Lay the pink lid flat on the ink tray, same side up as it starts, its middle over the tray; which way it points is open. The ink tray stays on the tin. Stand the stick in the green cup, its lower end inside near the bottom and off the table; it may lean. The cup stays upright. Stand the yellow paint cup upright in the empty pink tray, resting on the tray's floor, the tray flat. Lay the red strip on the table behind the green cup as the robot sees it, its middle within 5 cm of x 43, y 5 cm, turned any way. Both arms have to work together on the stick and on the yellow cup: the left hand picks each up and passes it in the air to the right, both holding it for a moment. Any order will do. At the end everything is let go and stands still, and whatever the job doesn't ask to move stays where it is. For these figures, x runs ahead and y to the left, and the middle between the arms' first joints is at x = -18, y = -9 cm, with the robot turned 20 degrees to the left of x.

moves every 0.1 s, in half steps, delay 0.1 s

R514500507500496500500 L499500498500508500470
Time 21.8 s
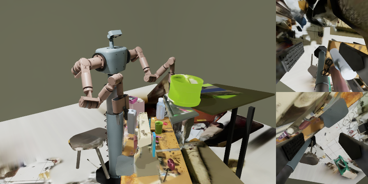C520 R476682591504600497443500418082e427650601 L592686767502600500517500401082e542653772

R528500517501494497500 L492504498499518503470
R560498532501488494500 L486506497499534503487
R581498542501482494500e541478511 L484506494501546502500
R603498554501478494500e553470515 L478508488502556503500
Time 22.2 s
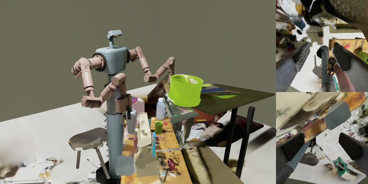C520 R487682595507600497450501414082e432648604 L591686766502600500494500400053e542654773

R611496556501476494500 L471508486502564503500
R618496561500474493500 L463508477499566503500
R617496564499474491500 L457506468499566503500
R616504567499474491500 L442506452501566502500
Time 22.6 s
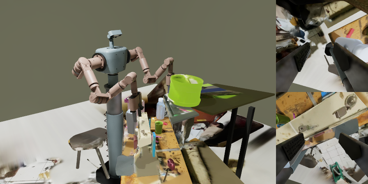C520 R507682605511599499464503407082e443643608 L586687761502600500453501412052e541657775

R614510566502474492500 L427504441501566502500
R609522567502474492500 L411504427499548503500
R608532568499474491500 L403504423499532503500
R594556569499474491500 L396506420501518502500
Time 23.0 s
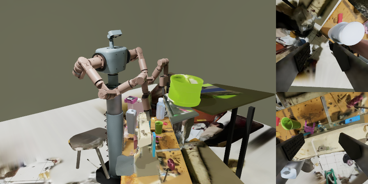C520 R530686616517599501482504402082e454638618 L571687748502600500423501437052e534659771

R583574570501476490500 L395506421502506503500e456506477
R563592566502478492500 L400502418501500502500e486502490
R554600563502478492500 L410498418502502496500
R547604560502480492500 L431500407504494485500
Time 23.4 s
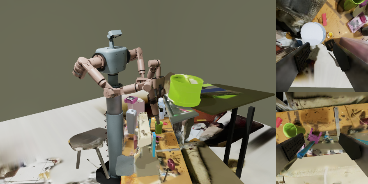C520 R547702628524597504499504400082e459638627 L551686731503600499422502437052e527659766

R544604559502482492500 L450502396507486478500
R533598553502484492500 L470540407504488481500
R524592547503486493500 L482578423499490484500
R511582531502492496500 L494606441496488491500e501516516
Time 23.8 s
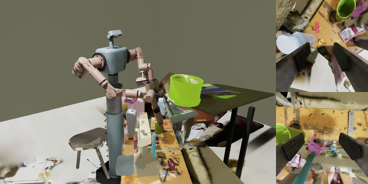C520 R555723637529595507513503401082e460641635 L542691709516599501430512430052e529655761

R506570523 L505614453495488496500e507520524
R501548516 L519612468494490502500
R500530514500498500500 L520604472492490503500
R501514509 L519588482493490504500
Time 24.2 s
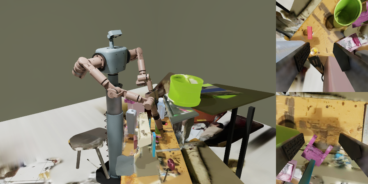C520 R555737639530595508515503401082e462640639 L545715697520598496437509423052e529658766

R501504509 L517572489495494503500
R501500509 L513550494497496502500
R501498509 L507536500498496504500
R501498509 L502520503e512500507
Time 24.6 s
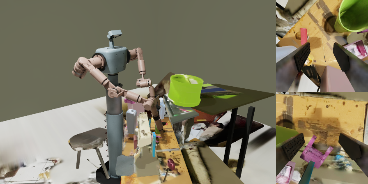C520 R555737639530595508515503401082e463639640 L548724694519598493439506421052e529660768

R501500509 L499510506e511498505
R501500504 L497504507
L496504505
L496504505
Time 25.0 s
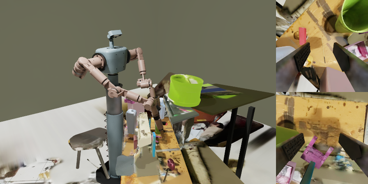C520 R556737640530595508515503401082e463639640 L548726695518598493440505421052e530661769

L497504507
L498502504
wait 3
R501500502e498504501
R507502503501498497500e501504509
R511506505501498494500e501506516
R509514506501498494500e505508526
R504522507501496497500e509504532
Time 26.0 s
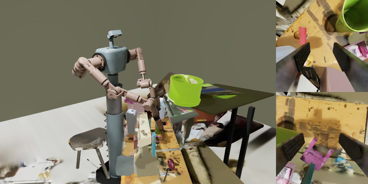C520 R557738641533594509518503402082e463640643 L548726695518598493440505421052e530661769

R496530508e511500534
R489534512503498501500e507504529
R482538512501496502500e504504524
R482532512502498503500e502504518
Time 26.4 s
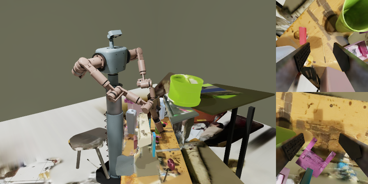C520 R556743641533594509520502402082e464641648 L548726695518598493440505421052e530661769

R485522510e502500511
R496508508e499504506
R498504504
hold
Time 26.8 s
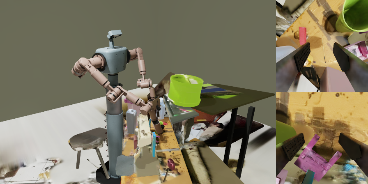C520 R554747643532594510521504402082e464642650 L548726695518598493440505421052e530661769

hold
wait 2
R500502500
R500504500497498499500
R499504498
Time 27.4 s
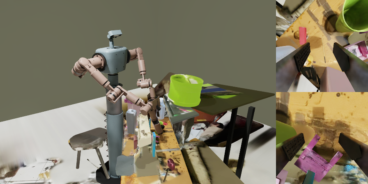C520 R554748643532594510521504402082e465642650 L548726695518598493440505420052e530661769

R500506500497500499500
R500506500496500501500
R498504501
R499504503e494504494
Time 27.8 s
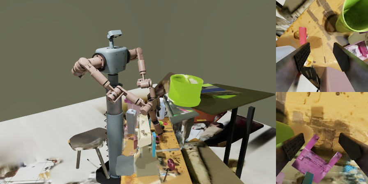C520 R554748643532594508522501402082e464642650 L548726695518598493440505420052e530661769

R501504502497500499500
R500500500500500500500
R500500500500500500500
R501498497
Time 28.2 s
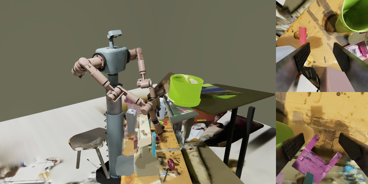C520 R555748643532594507522500402082e465642650 L548726695518598493440505420052e530661769

hold
hold
hold
hold
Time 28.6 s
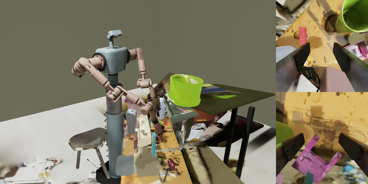C520 R554748643532594507521500402082e464642650 L548726695518598493440505420052e530661769

R499500498500500500460
R499502498500500500460
R500504500500500500460
R502500499500500500460
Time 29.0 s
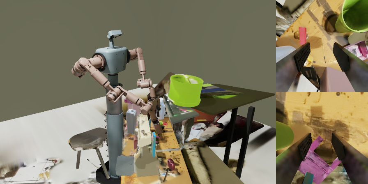C520 R555748643532594507522500402039e464642651 L548726695518598493440505420052e530661769

R499500498500500500468
R500500500500500500482
R500502500500500500482
R500500500500500500482
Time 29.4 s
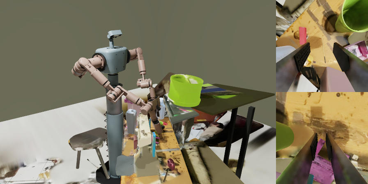C520 R555748643533594507522500402018e465642650 L548726695518598493440505420052e530661769

hold
hold
hold
hold
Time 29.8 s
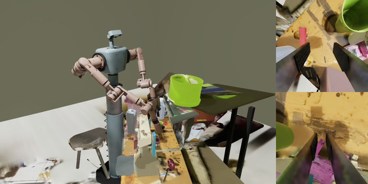C520 R555748643533594507522500402018e465642650 L548726695518598493440505420052e530661769

R504498499501498497490
R507496500
R505498504501496497490
R507496503502496496490
R506498501
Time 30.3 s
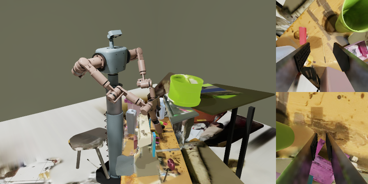C520 R556748643534594508525500403018e464642650 L548726695518598493440505420052e530661769

R506498501501498497490
R504498499499496498490
R504498502499496498490e497502488
R506498501501496497490e495504489
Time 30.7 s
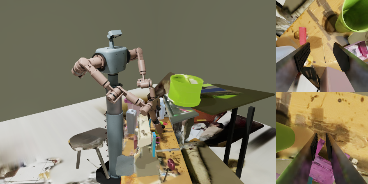C520 R556748644535593509526500404018e464642650 L548726695518598493440505420052e530661769

R505498497498496497490
R504498499501496497490
R503500501e497500488
R503498501499498498490
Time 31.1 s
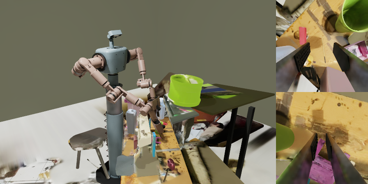C520 R557748644536593511530499405018e464643649 L548726695518598493440505420052e530661769

R506496498498496497490e496504493
R506500501e497500488
R504498499499496498490
R506496498498496497490
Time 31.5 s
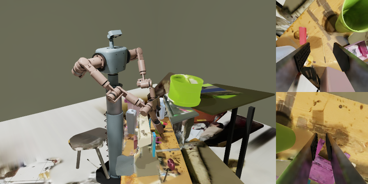C520 R558747644538592511532498405018e464642648 L548726695518598493440505420052e530661769

R504500502501496497490
Re499498491
hold
hold
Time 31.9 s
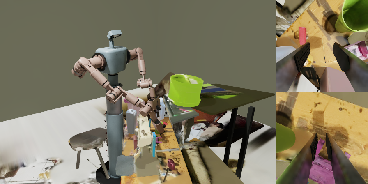C520 R559747644539592511534497406018e464642647 L548726695518598493440505420052e530661769

hold
hold
R500500500500500500527
R500500500500500500527
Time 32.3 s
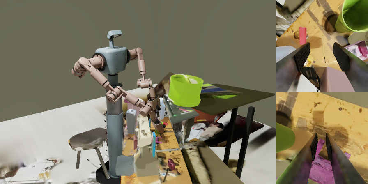C520 R559747644539592511534497406023e464642647 L548726695518598493440505420052e530661769

R500500500500500500515
hold
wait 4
R497500499
R496500498499504503500
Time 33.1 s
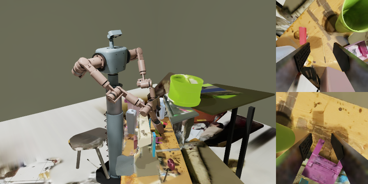C520 R559747644539591511534497406043e464642647 L548726695518598493440505420052e530661769

R494502499
R497500499499504503500
R497500499
R494500499499502503500e494506499
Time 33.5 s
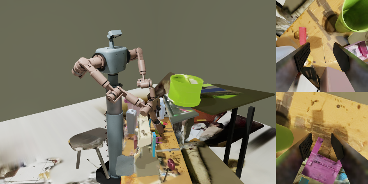C520 R558747643537592510530498405043e463642647 L548726695518598493440505420052e530661769

R496500498499504503500
R494500499
R494500499501504502500e493508497
R494502499
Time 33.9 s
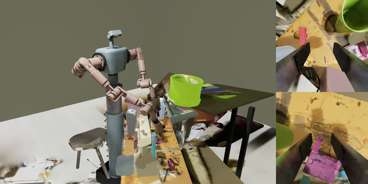C520 R557747643536593509528498404043e463643647 L548726695518598493440505420052e530661769

R495502496499504503500
R493502497
R496500498499504503500
R496502501e501494494
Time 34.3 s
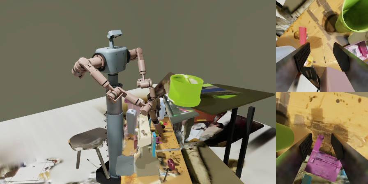C520 R556748643535593508525499403043e463643647 L548726695518598493440505420052e530661769

R497500499499502503500
R496500498499504503500
R498500497e498504501
hold
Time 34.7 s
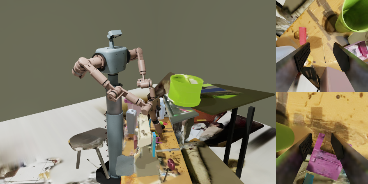C520 R555748643534594507522500402043e464641646 L548726695518598493440505420052e530661769

R498504501
hold
R500504500
R500500500
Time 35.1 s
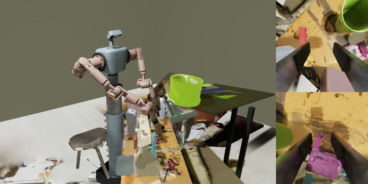C520 R555748642533594507522500402043e464641646 L548726695518598493440505420052e530661769

R500500500
R496502501
hold
R497502502
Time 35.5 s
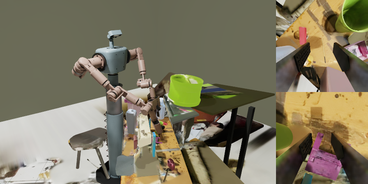C520 R555748642534594507522499402044e464641646 L548726695518598493440505420052e530661769

hold
hold
hold
R500500500500500500460
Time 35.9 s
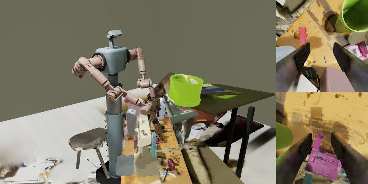C520 R555748642534594507522499402044e463642646 L548726695518598493440505420052e530661769

R500500500500500500460
R500498500500500500480
R498500501500500500486
R500502500500500500486
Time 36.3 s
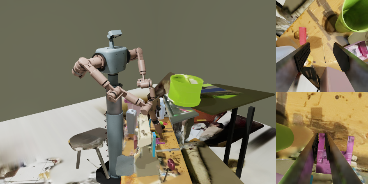C520 R555748643534594507522499402014e463642646 L548726695518598493440505420052e530661769

R500500500500500500486
hold
hold
hold
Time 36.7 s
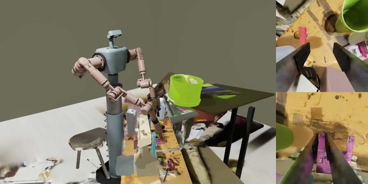C520 R555748643534594507522499402014e463643647 L548726695518598493440505420052e530661770

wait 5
R500484500 L499502491492500496500
R500468500501500502490 L497504485483498492500
R499436503503494501490e478526500 L503534476471496488500
R501408502503488498490 L514564471462496487500
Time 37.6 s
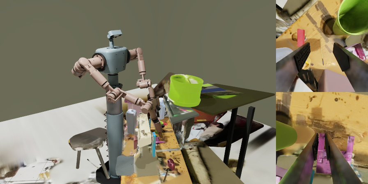C520 R555741643532594509523501403014e461646647 L549728691523595480441497419052e530664774

R502388503504478495490 L540572502489502491500
R500378507508470494490 L562566531516506494500e508496502
R498372516506464494490 L569536536526506499500e519474471
R499370520503460493490 L562518538530506502500
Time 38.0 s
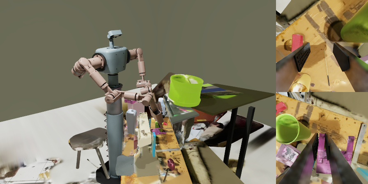C520 R554721645532593518540504409014e459647644 L558741694526594481439501421052e530668780

R490376535498458494490 L554506534528506503500
R485380546494456494490e516466477 L547504531527506504500
R463398563494456502490e516466484 L529502519521506503500
R447410572493460507490 L514500510517504503500
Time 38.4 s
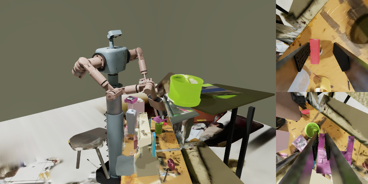C520 R551696654528592527567502426014e461642640 L568743701524597499435515426052e535660772

R428432577495464511490 L507502507505502504500
R416448580495466511490 L511504509
R403466574497470509490 L508504509
R396476572499474506490e478532503 L502502506
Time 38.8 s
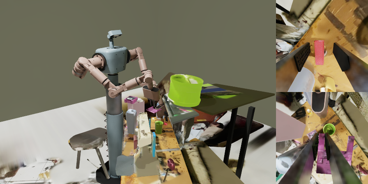C520 R532682671512595528585505447014e462641642 L570744704523597503434517427052e537657769

R396480574501472502490e475536502
R400480577502470499490
R415474588502468496490
R428468598502464492490
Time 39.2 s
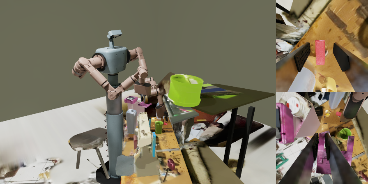C520 R514679685506595531593506463014e459646644 L570744703523597502433517427052e537657770

R436470591502460492490e503498515
R436476581502460492490e506490501
R436484559500460493490
R437492547499460496490
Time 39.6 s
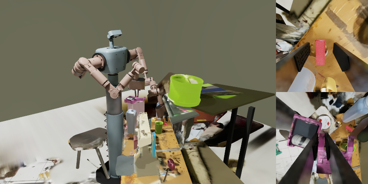C520 R500673702502594533599501490014e459646648 L570744703523597502433517427052e537657770

R442500536500464500490
R448502530500468500490e504488478
R453504524500472500490e506484465
R460508512500474500490
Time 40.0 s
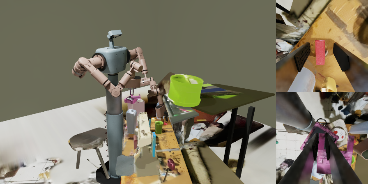C520 R488673710494594533599501515014e459646649 L570744703523597502433517427052e537657770

R464510512500480500490
R469510511500484500490
R473510511502486499490e499492474
R478512507502490499490e499490467
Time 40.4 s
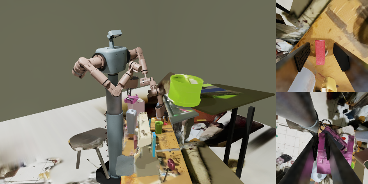C520 R481675712490594532596501529014e459646646 L570744703523597502433517427052e537657770

R484514498
R487514499
R494508499
Re502494489
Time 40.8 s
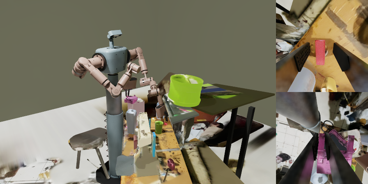C520 R478678713489594532595500532014e458645643 L570744703523597502433517427052e537657770

Re503492491
hold
hold
hold
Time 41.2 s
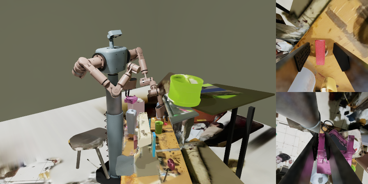C520 R478678713489594532595500532014e458645641 L570744703523597502433517427052e537657770

R501500502500498500516 L500504500
R500500500500498500516 L502504499
R500500500500500500509 L501504497
Re505486482 L502504499
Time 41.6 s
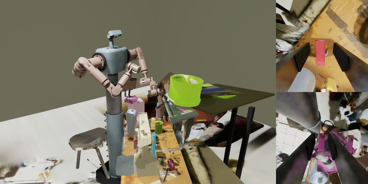C520 R478678713489594532594500533029e459645641 L570744704523597502433517427052e537657770

Re507482478 L500506500500502500500
L499504498
hold
L502502499
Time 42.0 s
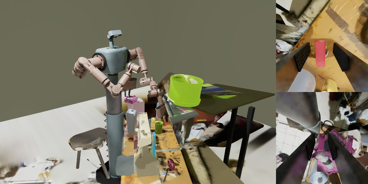C520 R478678713489594532594500533029e459643639 L571745703522597502433517428052e537657770

Re507482481 L502504499
Re507478478 L500506500
L500506500
L500504500
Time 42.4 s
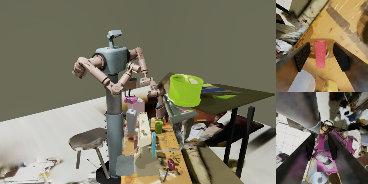C520 R478678713489594532594500533029e460641637 L571746704522597502433517428052e537657770

L500504500
L500504500
Re507480481 L499504498
Re507478481 L499504498
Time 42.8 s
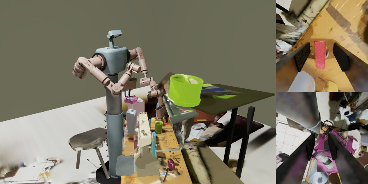C520 R478678713489594532594500533029e460640637 L571747704522597502433517428052e537657770

L500504500
L502504499
L500504500
L500504500
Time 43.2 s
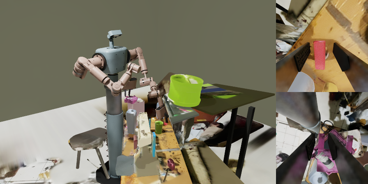C520 R478678713489594532594500533029e461638635 L571748704522597502433517428052e537657770

L500500500
L500500500
hold
hold
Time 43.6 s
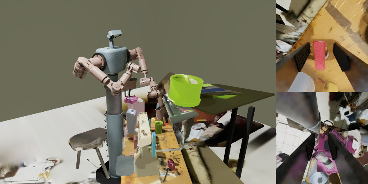C520 R478678713489594532594500533029e461638634 L571748704522597502433517428052e537657769

hold
L501502502500500500460
L502502503500500500460
L504502502500500500481
L504504502500500500484
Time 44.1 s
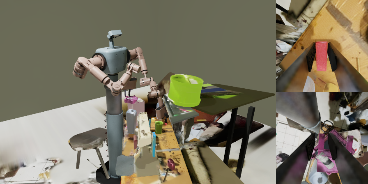C520 R478678713489594532594500533029e461638634 L571748704523597502433517428026e537657770

L500502500500500500484
L500500500500500500484
hold
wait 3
R500500500500500500523 L486496497
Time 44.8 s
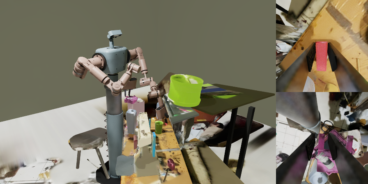C520 R478678713489594532594500533029e461638634 L571748703523597502433517428026e536658770

R500500500500500500522 L474490493
R500500500500500500507 L448482487502496492490
L431474479503492483490
Re504484488 L423446472501480490490
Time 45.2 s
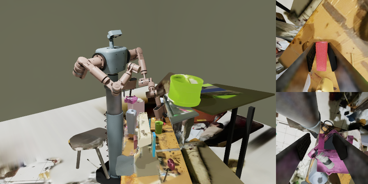C520 R478678713489594532594500533051e461638634 L565746703527596504436521426026e533658768

Re504482485 L430416467493468497490
L445396464488462508490
L456392467487460516490
R503484501500502500500 L470390469486454522490
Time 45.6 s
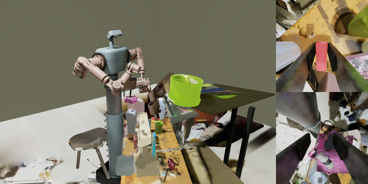C520 R478678713489594532594500533051e462635633 L550729697523597506456516412026e527656762

R506468498498504501500 L475390473485450524490
R536462488492528506500e525450498 L480400477487452523490
R562460481486550507500e530438502 L484412479489458524490
R580474473484564506500 L487430484493466519490
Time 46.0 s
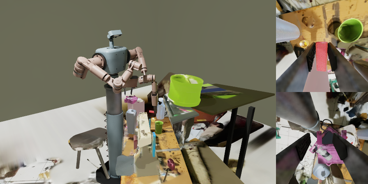C520 R482672711490595530598505518051e464631633 L545709693505600502489503401026e535647758

R590488469483574504500 L491440487496470515490
R587498464487578499500 L492458491498480511490e528470496
R582498465490578492500 L496472493498488508490e529474500
R577506463493578490500 L502486496499494503490
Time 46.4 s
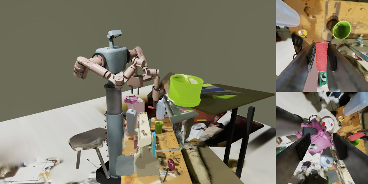C520 R500670704503598521592506462051e467625634 L542698691493600499509500400026e539641756

R574514463497578488500 L504494499
R567526460502578484500
R564536460504576481500 Le530482509
R555546461507568481500 Le533478509
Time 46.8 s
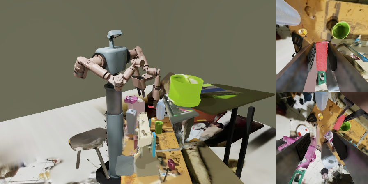C520 R516675695526596511548497412051e465629633 L542698690492600499511500401026e542639756

R547552466509560482500 L508498502
R538556475509544484500
R534560482507530488500e476534489 L497500499
R528556491503518493500e484522494 Le521484506
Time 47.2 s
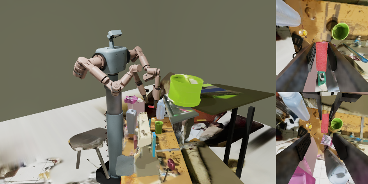C520 R524684690538592506517499402051e460638632 L543697690493600499510500401026e545637757

R524550496501508497500 Le521484506
R519538499
R514528500502502499500
R507514500
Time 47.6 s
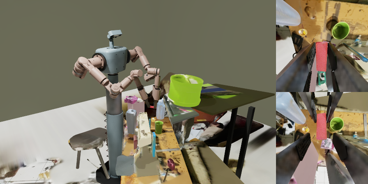C520 R529693689541591504510500401051e457641632 L543697690493600499510500401026e547636758

R503504501
hold
hold
hold
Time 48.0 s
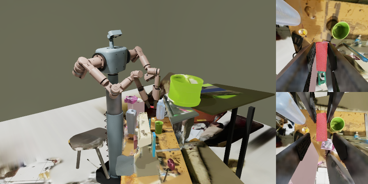C520 R529694689541591504510500400051e457642632 L543697690493600499510500401026e547635758

hold
hold
hold
hold
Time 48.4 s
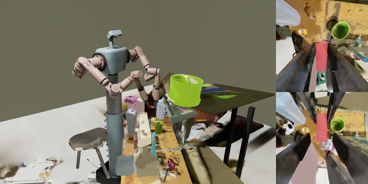C520 R530694689541591504510500401051e457642632 L543697690493600499510500401026e547635758

R501502502500500500462
R503502501500500500462
R504502499500500500484
R504502499500500500489
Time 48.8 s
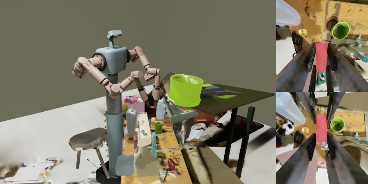C520 R530694689541591504510500401025e457642632 L543697690493600499511500401026e547635758

R504502499500500500489
R504502499500500500489
R504504499
R504504499
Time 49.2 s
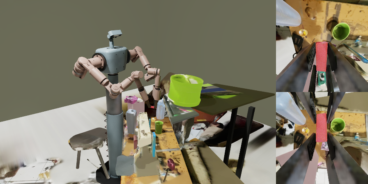C520 R531695689541591505511500401025e457642632 L543698691493600499511500401026e548635758

hold
hold
hold
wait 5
L497500499500500500519
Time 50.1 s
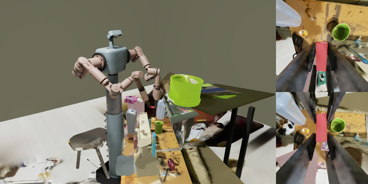C520 R531695689541591505511500401025e457642632 L544698691494600499511500401026e548635758

L497500499500500500519
L497500499500502500509
hold
hold
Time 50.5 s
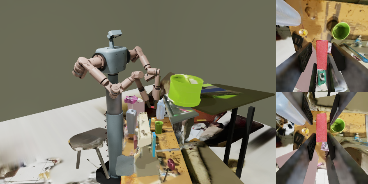C520 R531695689541591504511500401025e457642632 L543697691493600499511500401043e548635758

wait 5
R487502492 L509496506
R474504483 L519494511
R498520453501502504490 L516496509
R525534426501504509490 L508498504
R547544404502506511490 L504500502500502500500
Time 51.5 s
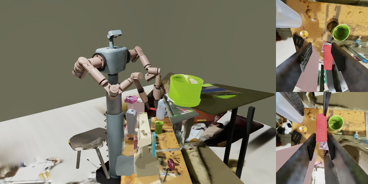C520 R530698683539592504510500401025e455643628 L545697692493600499510500400043e549635759

R558550399502506511490
R559556398502508511490 L501502502499502498500
R560558402501506509490 L499504503
R555560413500506507490e515494519 L492532513499516496500
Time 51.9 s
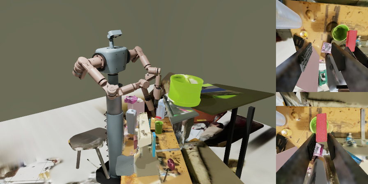C520 R542709662533594504507501400025e455640625 L545696692494600499508499400043e549636760

R552562420502506506490e522492529 L487562523499530491500e497542528
R549560443499506506490 L476592528499538491500
R545558456496506505490 L470606527499544491500
R539548469496502501490 L474608527500542493500e460572534
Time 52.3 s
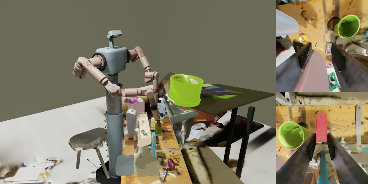C520 R552722646528596502504501400025e459638630 L542710695499600498485498401043e548644765

R532546472493504497490 L481604525501538494500e451572530
R519544475494504492490 L481598522501532497500
R508540480496504491490 L482588519502528499500
R499540481497504492490 L490572514502520499500e458540516
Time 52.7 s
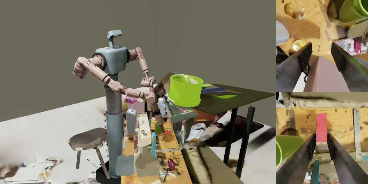C520 R558731640532595497502497400025e464635636 L538730699503600497457498409043e541656771

R497538485497502492490 L495562511502512499500e448542513
R496534491498500494490 L489546505
R496532493 L494530502
R498526497499502498490 L498514501
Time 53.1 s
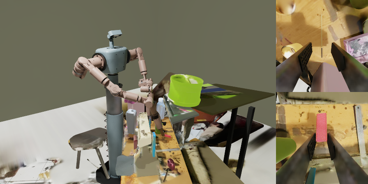C520 R558738637537593495500495400025e461639636 L537741701503600498450500413043e534661773

R499522498 L500504500e477514501
R500518500 Le474514501
R500516500 L496500501
R501512502e501504509
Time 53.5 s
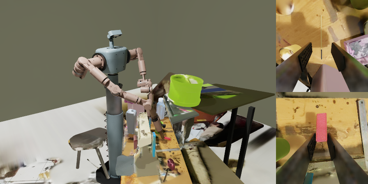C520 R558743636537593494499494400025e461640638 L537742701504600498450500413043e531663773

R501510502e500506507
R498508504
R498504504
R498502501
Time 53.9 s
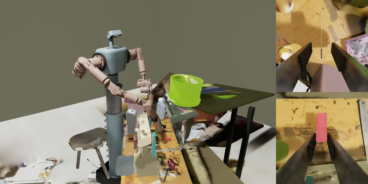C520 R559744636538592494499494400025e462640640 L537742701503600498450500413043e531663773

hold
hold
R498500501500500500514 L500514500500500500478
R498500501500500500511 L500526500500498500478
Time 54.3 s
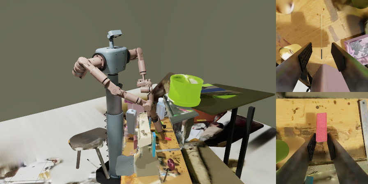C520 R558744637538592494499494400028e462640640 L537743701504600498450500413037e531663773

L498528501500498500491
L498524501
R502488499 L498514501
R503476498 L500504500e484506498
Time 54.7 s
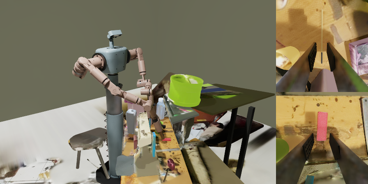C520 R558743637537593494499494400036e462640640 L537748701504600498451500413022e530664773

R503464498498500504500 Le484506498
R503456498499500506500
R507460496
R505472497498498501500
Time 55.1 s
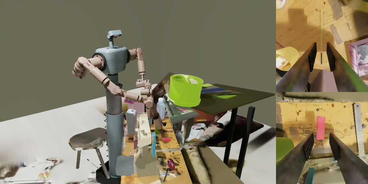C520 R558737637535593494499494400036e462639638 L537748701504600498451500413022e528664773

R501488497
R500496500
hold
hold
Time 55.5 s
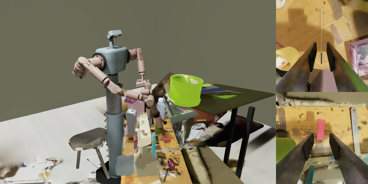C520 R559735636535594494500493400036e462638637 L537748701504600498451500413022e528664773

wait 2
L500502500
L500504500
L500504500
L500504500
L500504500
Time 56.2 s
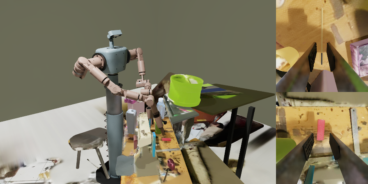C520 R559734636535594494500493400036e462638637 L537748701504600498451500413022e528664773

L500504500
L499504498
L499504498
L500504500
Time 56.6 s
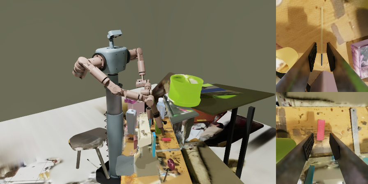C520 R559734636535594494500493400036e462638637 L537749701504600498451500413022e528664773

L500500500
hold
L500500500
hold
L500500500500500500478
L500500500500500500478
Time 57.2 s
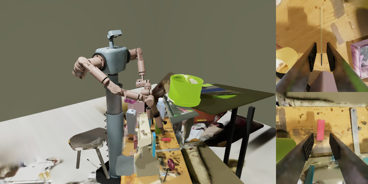C520 R559734636535594494500493400036e462638637 L537749701504600498451500413013e528664773

hold
hold
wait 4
R500484500 L502486496
R498468501501498502500 L506474491
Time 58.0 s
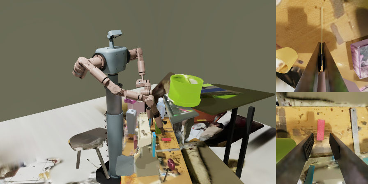C520 R559734636535594494500493400036e462638636 L537749701504600498451500413002e528664773

R486444507506486501500 L502446484494512502499
R476424514510476501500 L497422478491524504499
R462412516513464498500 L484410479483540504499
R452406522515456497500 L473406482477552506499
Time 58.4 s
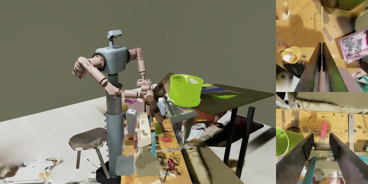C520 R555721640534594503514499401036e457640628 L536737698501600493440495420002e531663773

R446402524517452493500 L474414483474556505499
R446400527519452489500 L483420478473556503499e528502527
R445406522518454488500 L491426472469554501499e525500527
R443412523517456486500 L492430467468552502499
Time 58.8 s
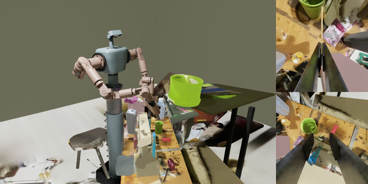C520 R543699648533589531552510415035e448640613 L530717692490596473411479460002e538663780

R444422520516460484500e463510467 L495434467466550499499
R446432519516464484500e463514474 L498434465463548496499
R446446519514468486500 L497438466461548492499
R446452517513470484500 L491440465462546489499e512502526
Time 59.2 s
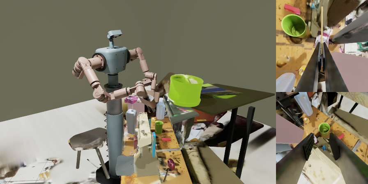C520 R533685652532582548573511433035e441641606 L529705685480588457403477498002e544662785

R450460514511474483500 L489446469464540486499e501508519
R451466516511478483500 L484448469464534486499
R456474520510480486500 L484460477472528487499
R462482523510480486500 L488468482478522488499
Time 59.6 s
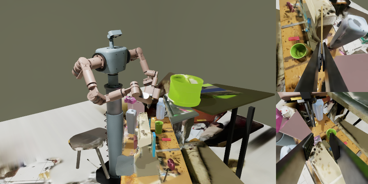C520 R523676656531574560586506449035e434644602 L526694679474577442405491530002e546663789

R477498530508484487500 L491478487483514492499e489510505
R486512536506490491500 L494486492488508493499e484512501
R496520534502494496500 L497494495496504498499
R504522528 L498496497
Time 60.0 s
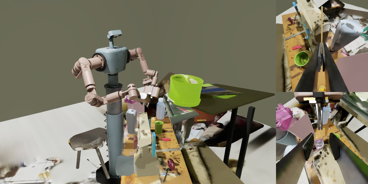C520 R519676662530568567591501458035e430648603 L525690676472572437409500540002e546664790

R507518524
R505516518
R504508509
R502502503 Le490506499
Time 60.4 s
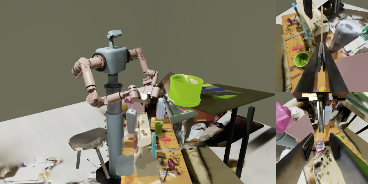C520 R520680666530568567591501459035e430650605 L524690676472572437409500541002e545664790

Le490506499
hold
hold
hold
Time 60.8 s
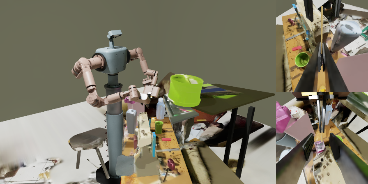C520 R520680666530568567591501459035e430650605 L524689676472572437409500541002e545664790

R500500500502500499464
R500500500502500499464
R498500501500500500489
hold
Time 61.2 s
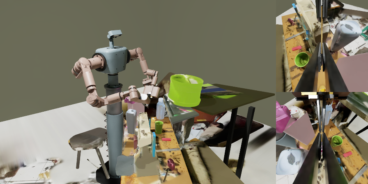C520 R520680666530568567591500459001e430650605 L524689676472572437409500541001e545664790

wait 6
L500500500500500500525
L500500500500500500525
L500500500500500500511
hold
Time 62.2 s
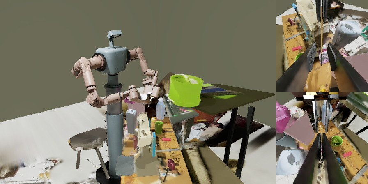C520 R520680666530568567591500459001e430650605 L524689676472572437409500541025e545664790

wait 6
L507502514
L512502528501502497500
R507502500494504506499 L524516554503512483500
R516504502492510513499 L533526572507520474500
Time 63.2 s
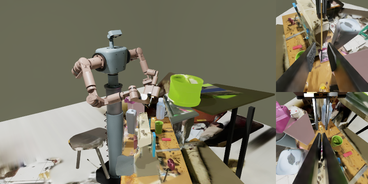C520 R520680666530568567591501458002e432650606 L526690680472573437410503543025e546664792

R533504502481520522499 L541550583514534460500
R544506504473528532499 L542564585519546449500e532482519
R555502507466534532499 L542572580522552447500e519486504
R560504508460540534499 L536572572523554451500
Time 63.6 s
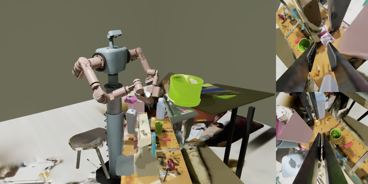C520 R527682666526582550580511441002e443642610 L533700696481586452430522568025e553661798

R564508510458544530499 L530572567525556455500
R565510512458544528499 L525572567528556455500e492502484
R558542512466536521499 L521568568528556455500e474518483
R552570513471530514499 L507566565527554458500
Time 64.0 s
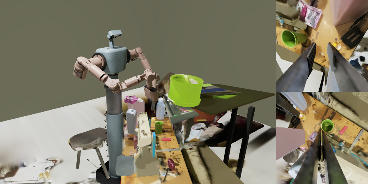C520 R539687667516597517553506415002e463628626 L540715711498596474474525593025e554660797

R533586509481520508499 L510560565523552458500
R522584514492508503499 L509554564518548462500e401576528
R514578510 L502556549512532475500e412564534
R508570504497502502499 L496560534509518484500
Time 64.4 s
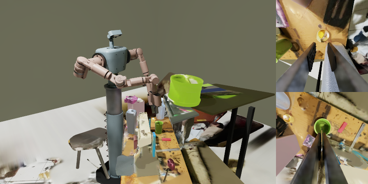C520 R546703667513599504542498409002e469625641 L543727723520597486516511598025e542669799

R506558506 L499548517504508492500
R506552506 L497534507503502498500
R505544504 L499516503e455522504
R503536505 L501504502e445524503
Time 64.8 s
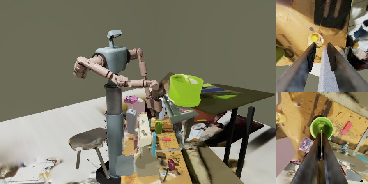C520 R547715668512599502541497409002e470626647 L543735726525596487523507597025e535674803

R502528503 L494502502
R502522503
R501512502 Le474510501
Le476508499
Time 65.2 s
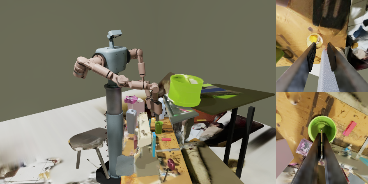C520 R548721668512599502541497409002e471626650 L543736727525596488522507597025e529677803

L496502498
hold
hold
hold
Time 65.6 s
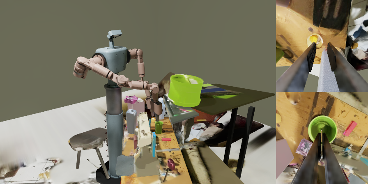C520 R548721668512599503541497409002e471625651 L543736726524596488522507597025e526678803

hold
hold
hold
hold
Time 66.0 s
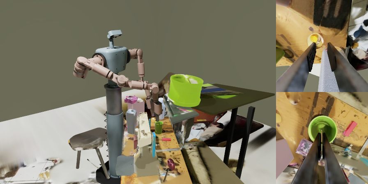C520 R548721668512599503541497409002e471625651 L543736726524596488522507597025e526678803

hold
R500500500500500500525 L504512499496502498500
R500500500500500500525 L509524499492502496500
R500500500500500500511 L508534502494502494500e461518531
L504538502494502494500e445520529
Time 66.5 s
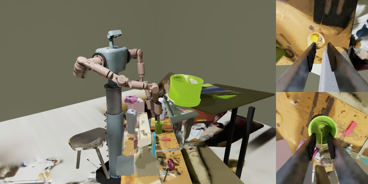C520 R548721668512599503541497409025e471625651 L544738725526595484524510597025e525679806

L497534502492500496500
L498528501495502496500
L501516502e471508510
L501506502e473506503
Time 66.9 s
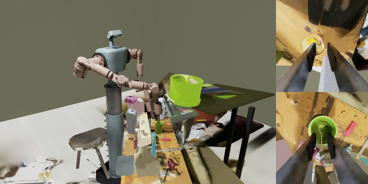C520 R548721668512599503541497409025e471625651 L545744725529593480526513596025e518681811

L496502501
hold
hold
hold
L500500500498500501474
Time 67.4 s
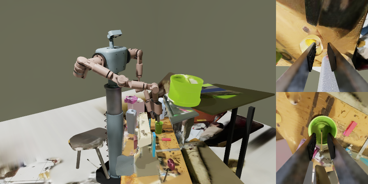C520 R548721668512599503541497409025e471625651 L545745726529593480526513596025e515682811

L500500500500500500474
L501500502500500500494
L500500500500500500494
L500500500500500500494
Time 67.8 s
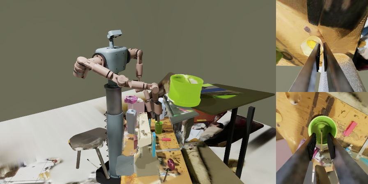C520 R548721668512599503541497409025e471626650 L544745725529593479526514596006e515682810

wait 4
R497482499500502500495 L499482498
R496466501500502500495 L499466496501498502494
R484436501507518503500 L497434488504496507494e486496447
R471414500511536505500 L494408480508496512494e491488417
R461420502517558511500 L493386461508502512494
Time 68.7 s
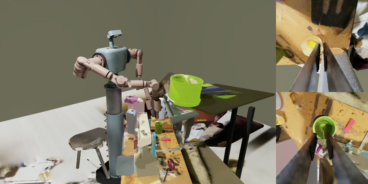C520 R545711669511599504531501405021e470627646 L544736726526595484524510597006e515681804

R452436508520576516500 L496376450509510506494
R452444508521582520500 L501380430506530494494
R455448508520580523500 L501390415503548486495
R456448510519580526500 L493406403501568487495
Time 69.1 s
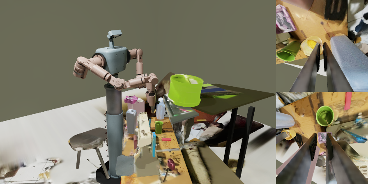C520 R536697671504599514473515405021e467629639 L543713715523596486538504592006e520673784

R457448512518580527500 L486420399499580491495e572438438
R459452511514574529500 L472440403497576495495e563442453
R462454511514570529500 L462454410498572497495
R466464513511562527500 L460470426498560497495
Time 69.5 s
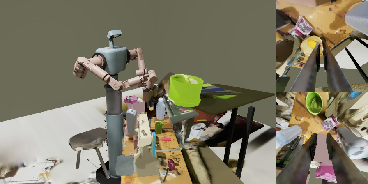C520 R527687674496596526422513439021e467630637 L538699695517595474581501558006e532662772

R467474512508554526500 L462474436496550498495
R475498517505538518500 L471484457499534498495
R482522519503524512500 L482488469499522498495
R487530516502514506500 L490494485497512499495
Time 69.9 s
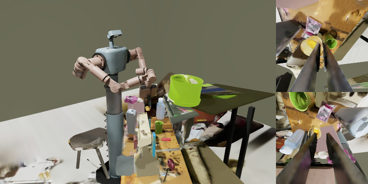C520 R521684677491594533404501470021e466633638 L531695684510594469596500529006e535656767

R493528514 L497498495
R497516507
R498506501
hold
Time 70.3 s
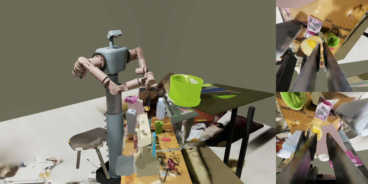C520 R520688679491593534403500474021e464637639 L530694683509594467597500526006e536655766

hold
R501510502
R502520506
R498526508
R497526509
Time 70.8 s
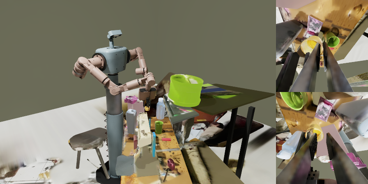C520 R520691680491594534403500475021e463638640 L530694683509594467597500526006e536655766

R497524509
R498520508
R498512504e500498493
Re501494490
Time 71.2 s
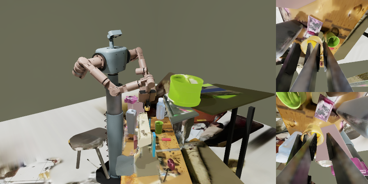C520 R520695681491594534403500474021e462640641 L530694683509594467597500526006e536655766

hold
hold
hold
R500500500501500502479
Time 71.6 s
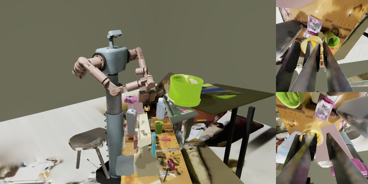C520 R520695681491594534403500474021e462639640 L530694683509594467597500526006e536655766

R497500499501500502479
R497498499500498500492
R498500501500498500492
R500500500500498500492
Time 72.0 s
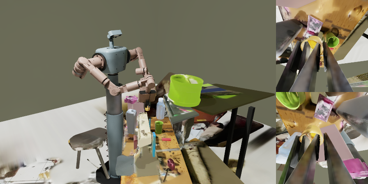C520 R520695681491594534403499476008e462639640 L530694683509594467596500528006e536655766

hold
L501500502502500499516
L501500502502500499516
R500500500500502500494 L502500499499496503507
R500500500500502500494
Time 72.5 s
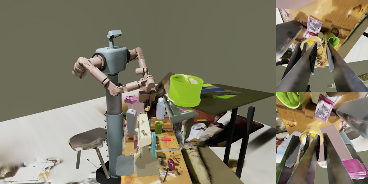C520 R520695681491594534404500474007e462639639 L530694683509594468597500525020e536655766

R500500500500502500494
hold
hold
hold
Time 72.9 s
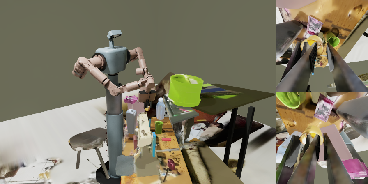C520 R520695681491594534403500474007e462639640 L530694683508594468597500526020e536655766

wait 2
L499484506
L498470511
L501466526503500501500
L506468542506502501500
R498500497499488498494 L518494563511502502500
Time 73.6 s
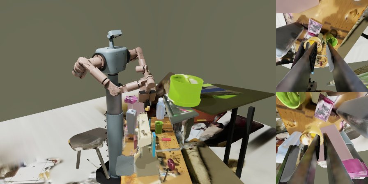C520 R520695681491594534403500474007e463638640 L530688688508595470597500525020e538654767

R497502495496476498494 L528520578515504504500
R494502492492454496494 L530530585518504505500e538510547
R492502488491436494494e527450504 L532532587518502505500e539510548
R492500484492424496494e532440512 L530528578515502504500
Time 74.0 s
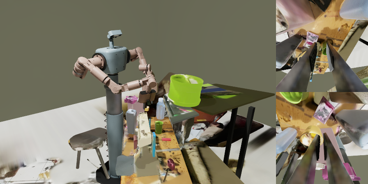C520 R518696680485595528414501450007e465635640 L534692703504598480597501523020e542655772

R492502481493416497494 L525524567512502504500
R493502483495414496494 L516518549509502503500
R493500483496414498494 L511512534508502502500
R493502483498412497494 L506506516
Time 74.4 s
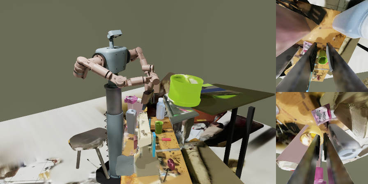C520 R516697676475596512461501408007e470624644 L539696714502599487598501522020e546657779

R493502486499412496494 L502502503
R494504487501414494494
R497504488500414493494
R502506492500412493494
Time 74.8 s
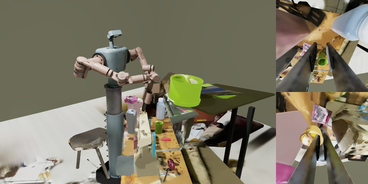C520 R515698673476597495527502404007e472621647 L540697716501599489598501522020e547657779

R505508497498412494494
R510512501498412494494
R515514504499412496494
R517518508498412497494
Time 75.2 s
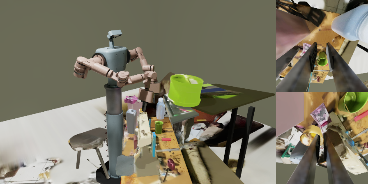C520 R516699672487598483581500441007e471623646 L540697716501599489598501521020e547657779

R519520511497412495494e492520496
R518528517496412498494e489524498 Le508496504
R515536519494414499494 Le508496504
R512560518493418500494
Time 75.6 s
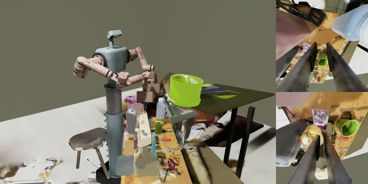C520 R520704675502597477600499505007e469627644 L539697716501599489598501521020e547657780

R511584519494422502494
R503598512496450501494
R498600504497476499494
R496590501498488501494e474554519
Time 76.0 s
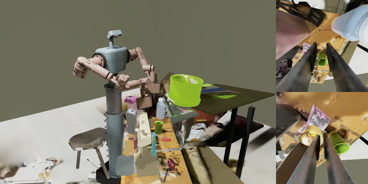C520 R522724678513596477586500551007e465634645 L539697716501599489598501521020e547657780

R497578499501494502494e477548523
R496556505
R497536502
R498516501
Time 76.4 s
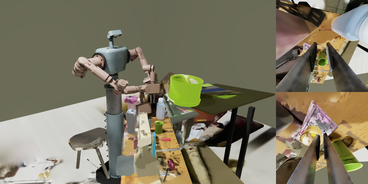C520 R522735677513597478585500553007e462641647 L539697716501599489598501521020e547657780

R500506500
hold
hold
hold
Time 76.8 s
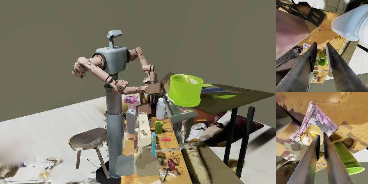C520 R522737678513597478585500553007e462641648 L539697716501599489598501521020e548657780

hold
R500502500
R500504500
R500504500
R500504500
R500506500
R501506502
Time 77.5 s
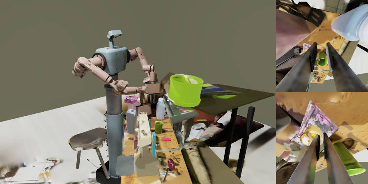C520 R522737678513597478585500553007e462642648 L539697716501599489598501521020e548657780

R500504500499498498494e491514508
R502504499e490516507
R499506503
R500506500
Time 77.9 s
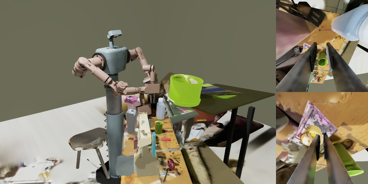C520 R523738678515596478584500554007e461644649 L539697716501599489598501521020e548657780

R500506500
R500506500
hold
R500504500
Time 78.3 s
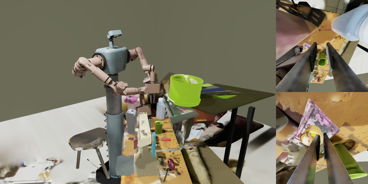C520 R522740677514596478584500554007e460644650 L539697716501599489598501521020e548657780

R500504500
R500504500e492512510
R500506500e492514510
R498508501
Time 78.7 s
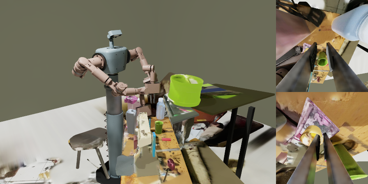C520 R523740678515596478584500554007e460645650 L539697716501599489598501521020e548657780

R498506501
R500504500
R500504500
R499506498
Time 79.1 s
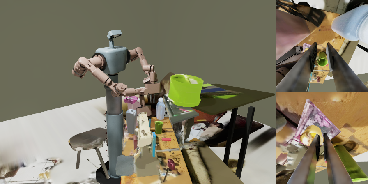C520 R522741678514596478584500554007e459646651 L539697716501599489598501521020e548657780

R500506500
R500506500
hold
R500504500e492510510
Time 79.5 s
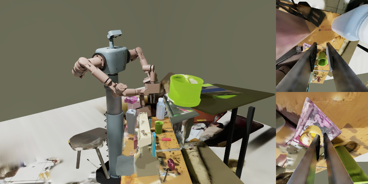C520 R522742677514596478584500554007e459647651 L539697716501599489598501521020e548657780

R500504500e492512510
R497506502
R500500500
R500500500
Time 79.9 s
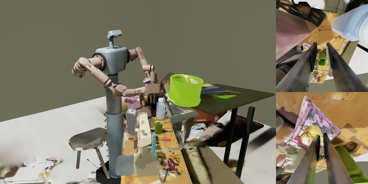C520 R523743677515596477584500554007e458648653 L539697716501599489598501521020e548657780

hold
hold
R500500500500500500517
R500500500500500500517
R500500500500500500509
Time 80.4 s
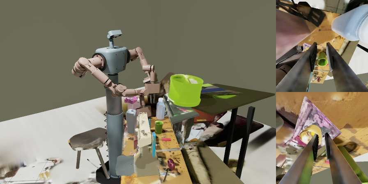C520 R523743678515596477584500554018e458648653 L539697716501599489598501521020e548657780

hold
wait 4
R498486501
R498474504
R501456504501500502500
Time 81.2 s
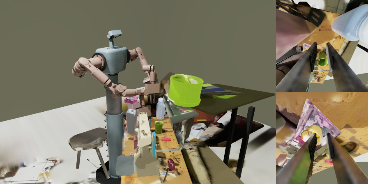C520 R522741678514596478584500554022e458647652 L539697716501599489598501521020e548657780

R502444503502500503500
R506438501502500506500
R507436503503500508500
R508450502502500506500
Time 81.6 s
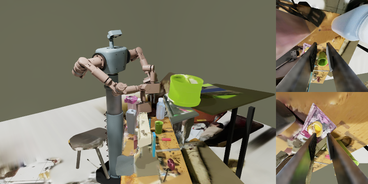C520 R522731678510597479584503554022e461644650 L539697716501599489598501521020e548657780

R506466501502500503500
R504482502
R502496499
hold
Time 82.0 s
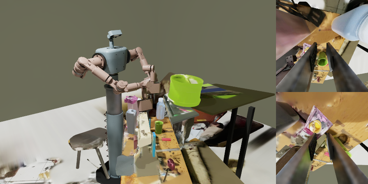C520 R523725679508598480584504554022e463640650 L539697716501599489598501521020e548657780

hold
hold
hold
hold
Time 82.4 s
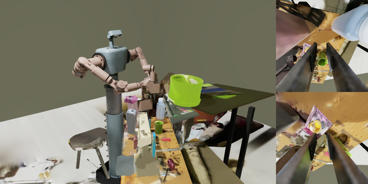C520 R523725679508598480584504554022e463640650 L539697716501599489598501521020e548657780

hold
hold
hold
hold
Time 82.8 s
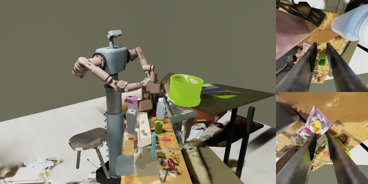C520 R523725679508598480584504554022e463640650 L539697716501599489598501521020e548657780

hold
hold
hold
hold
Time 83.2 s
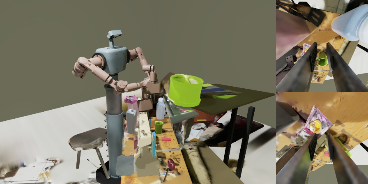C520 R523725679508598480584504554022e463640650 L539697716501599489598501521020e548657780

done
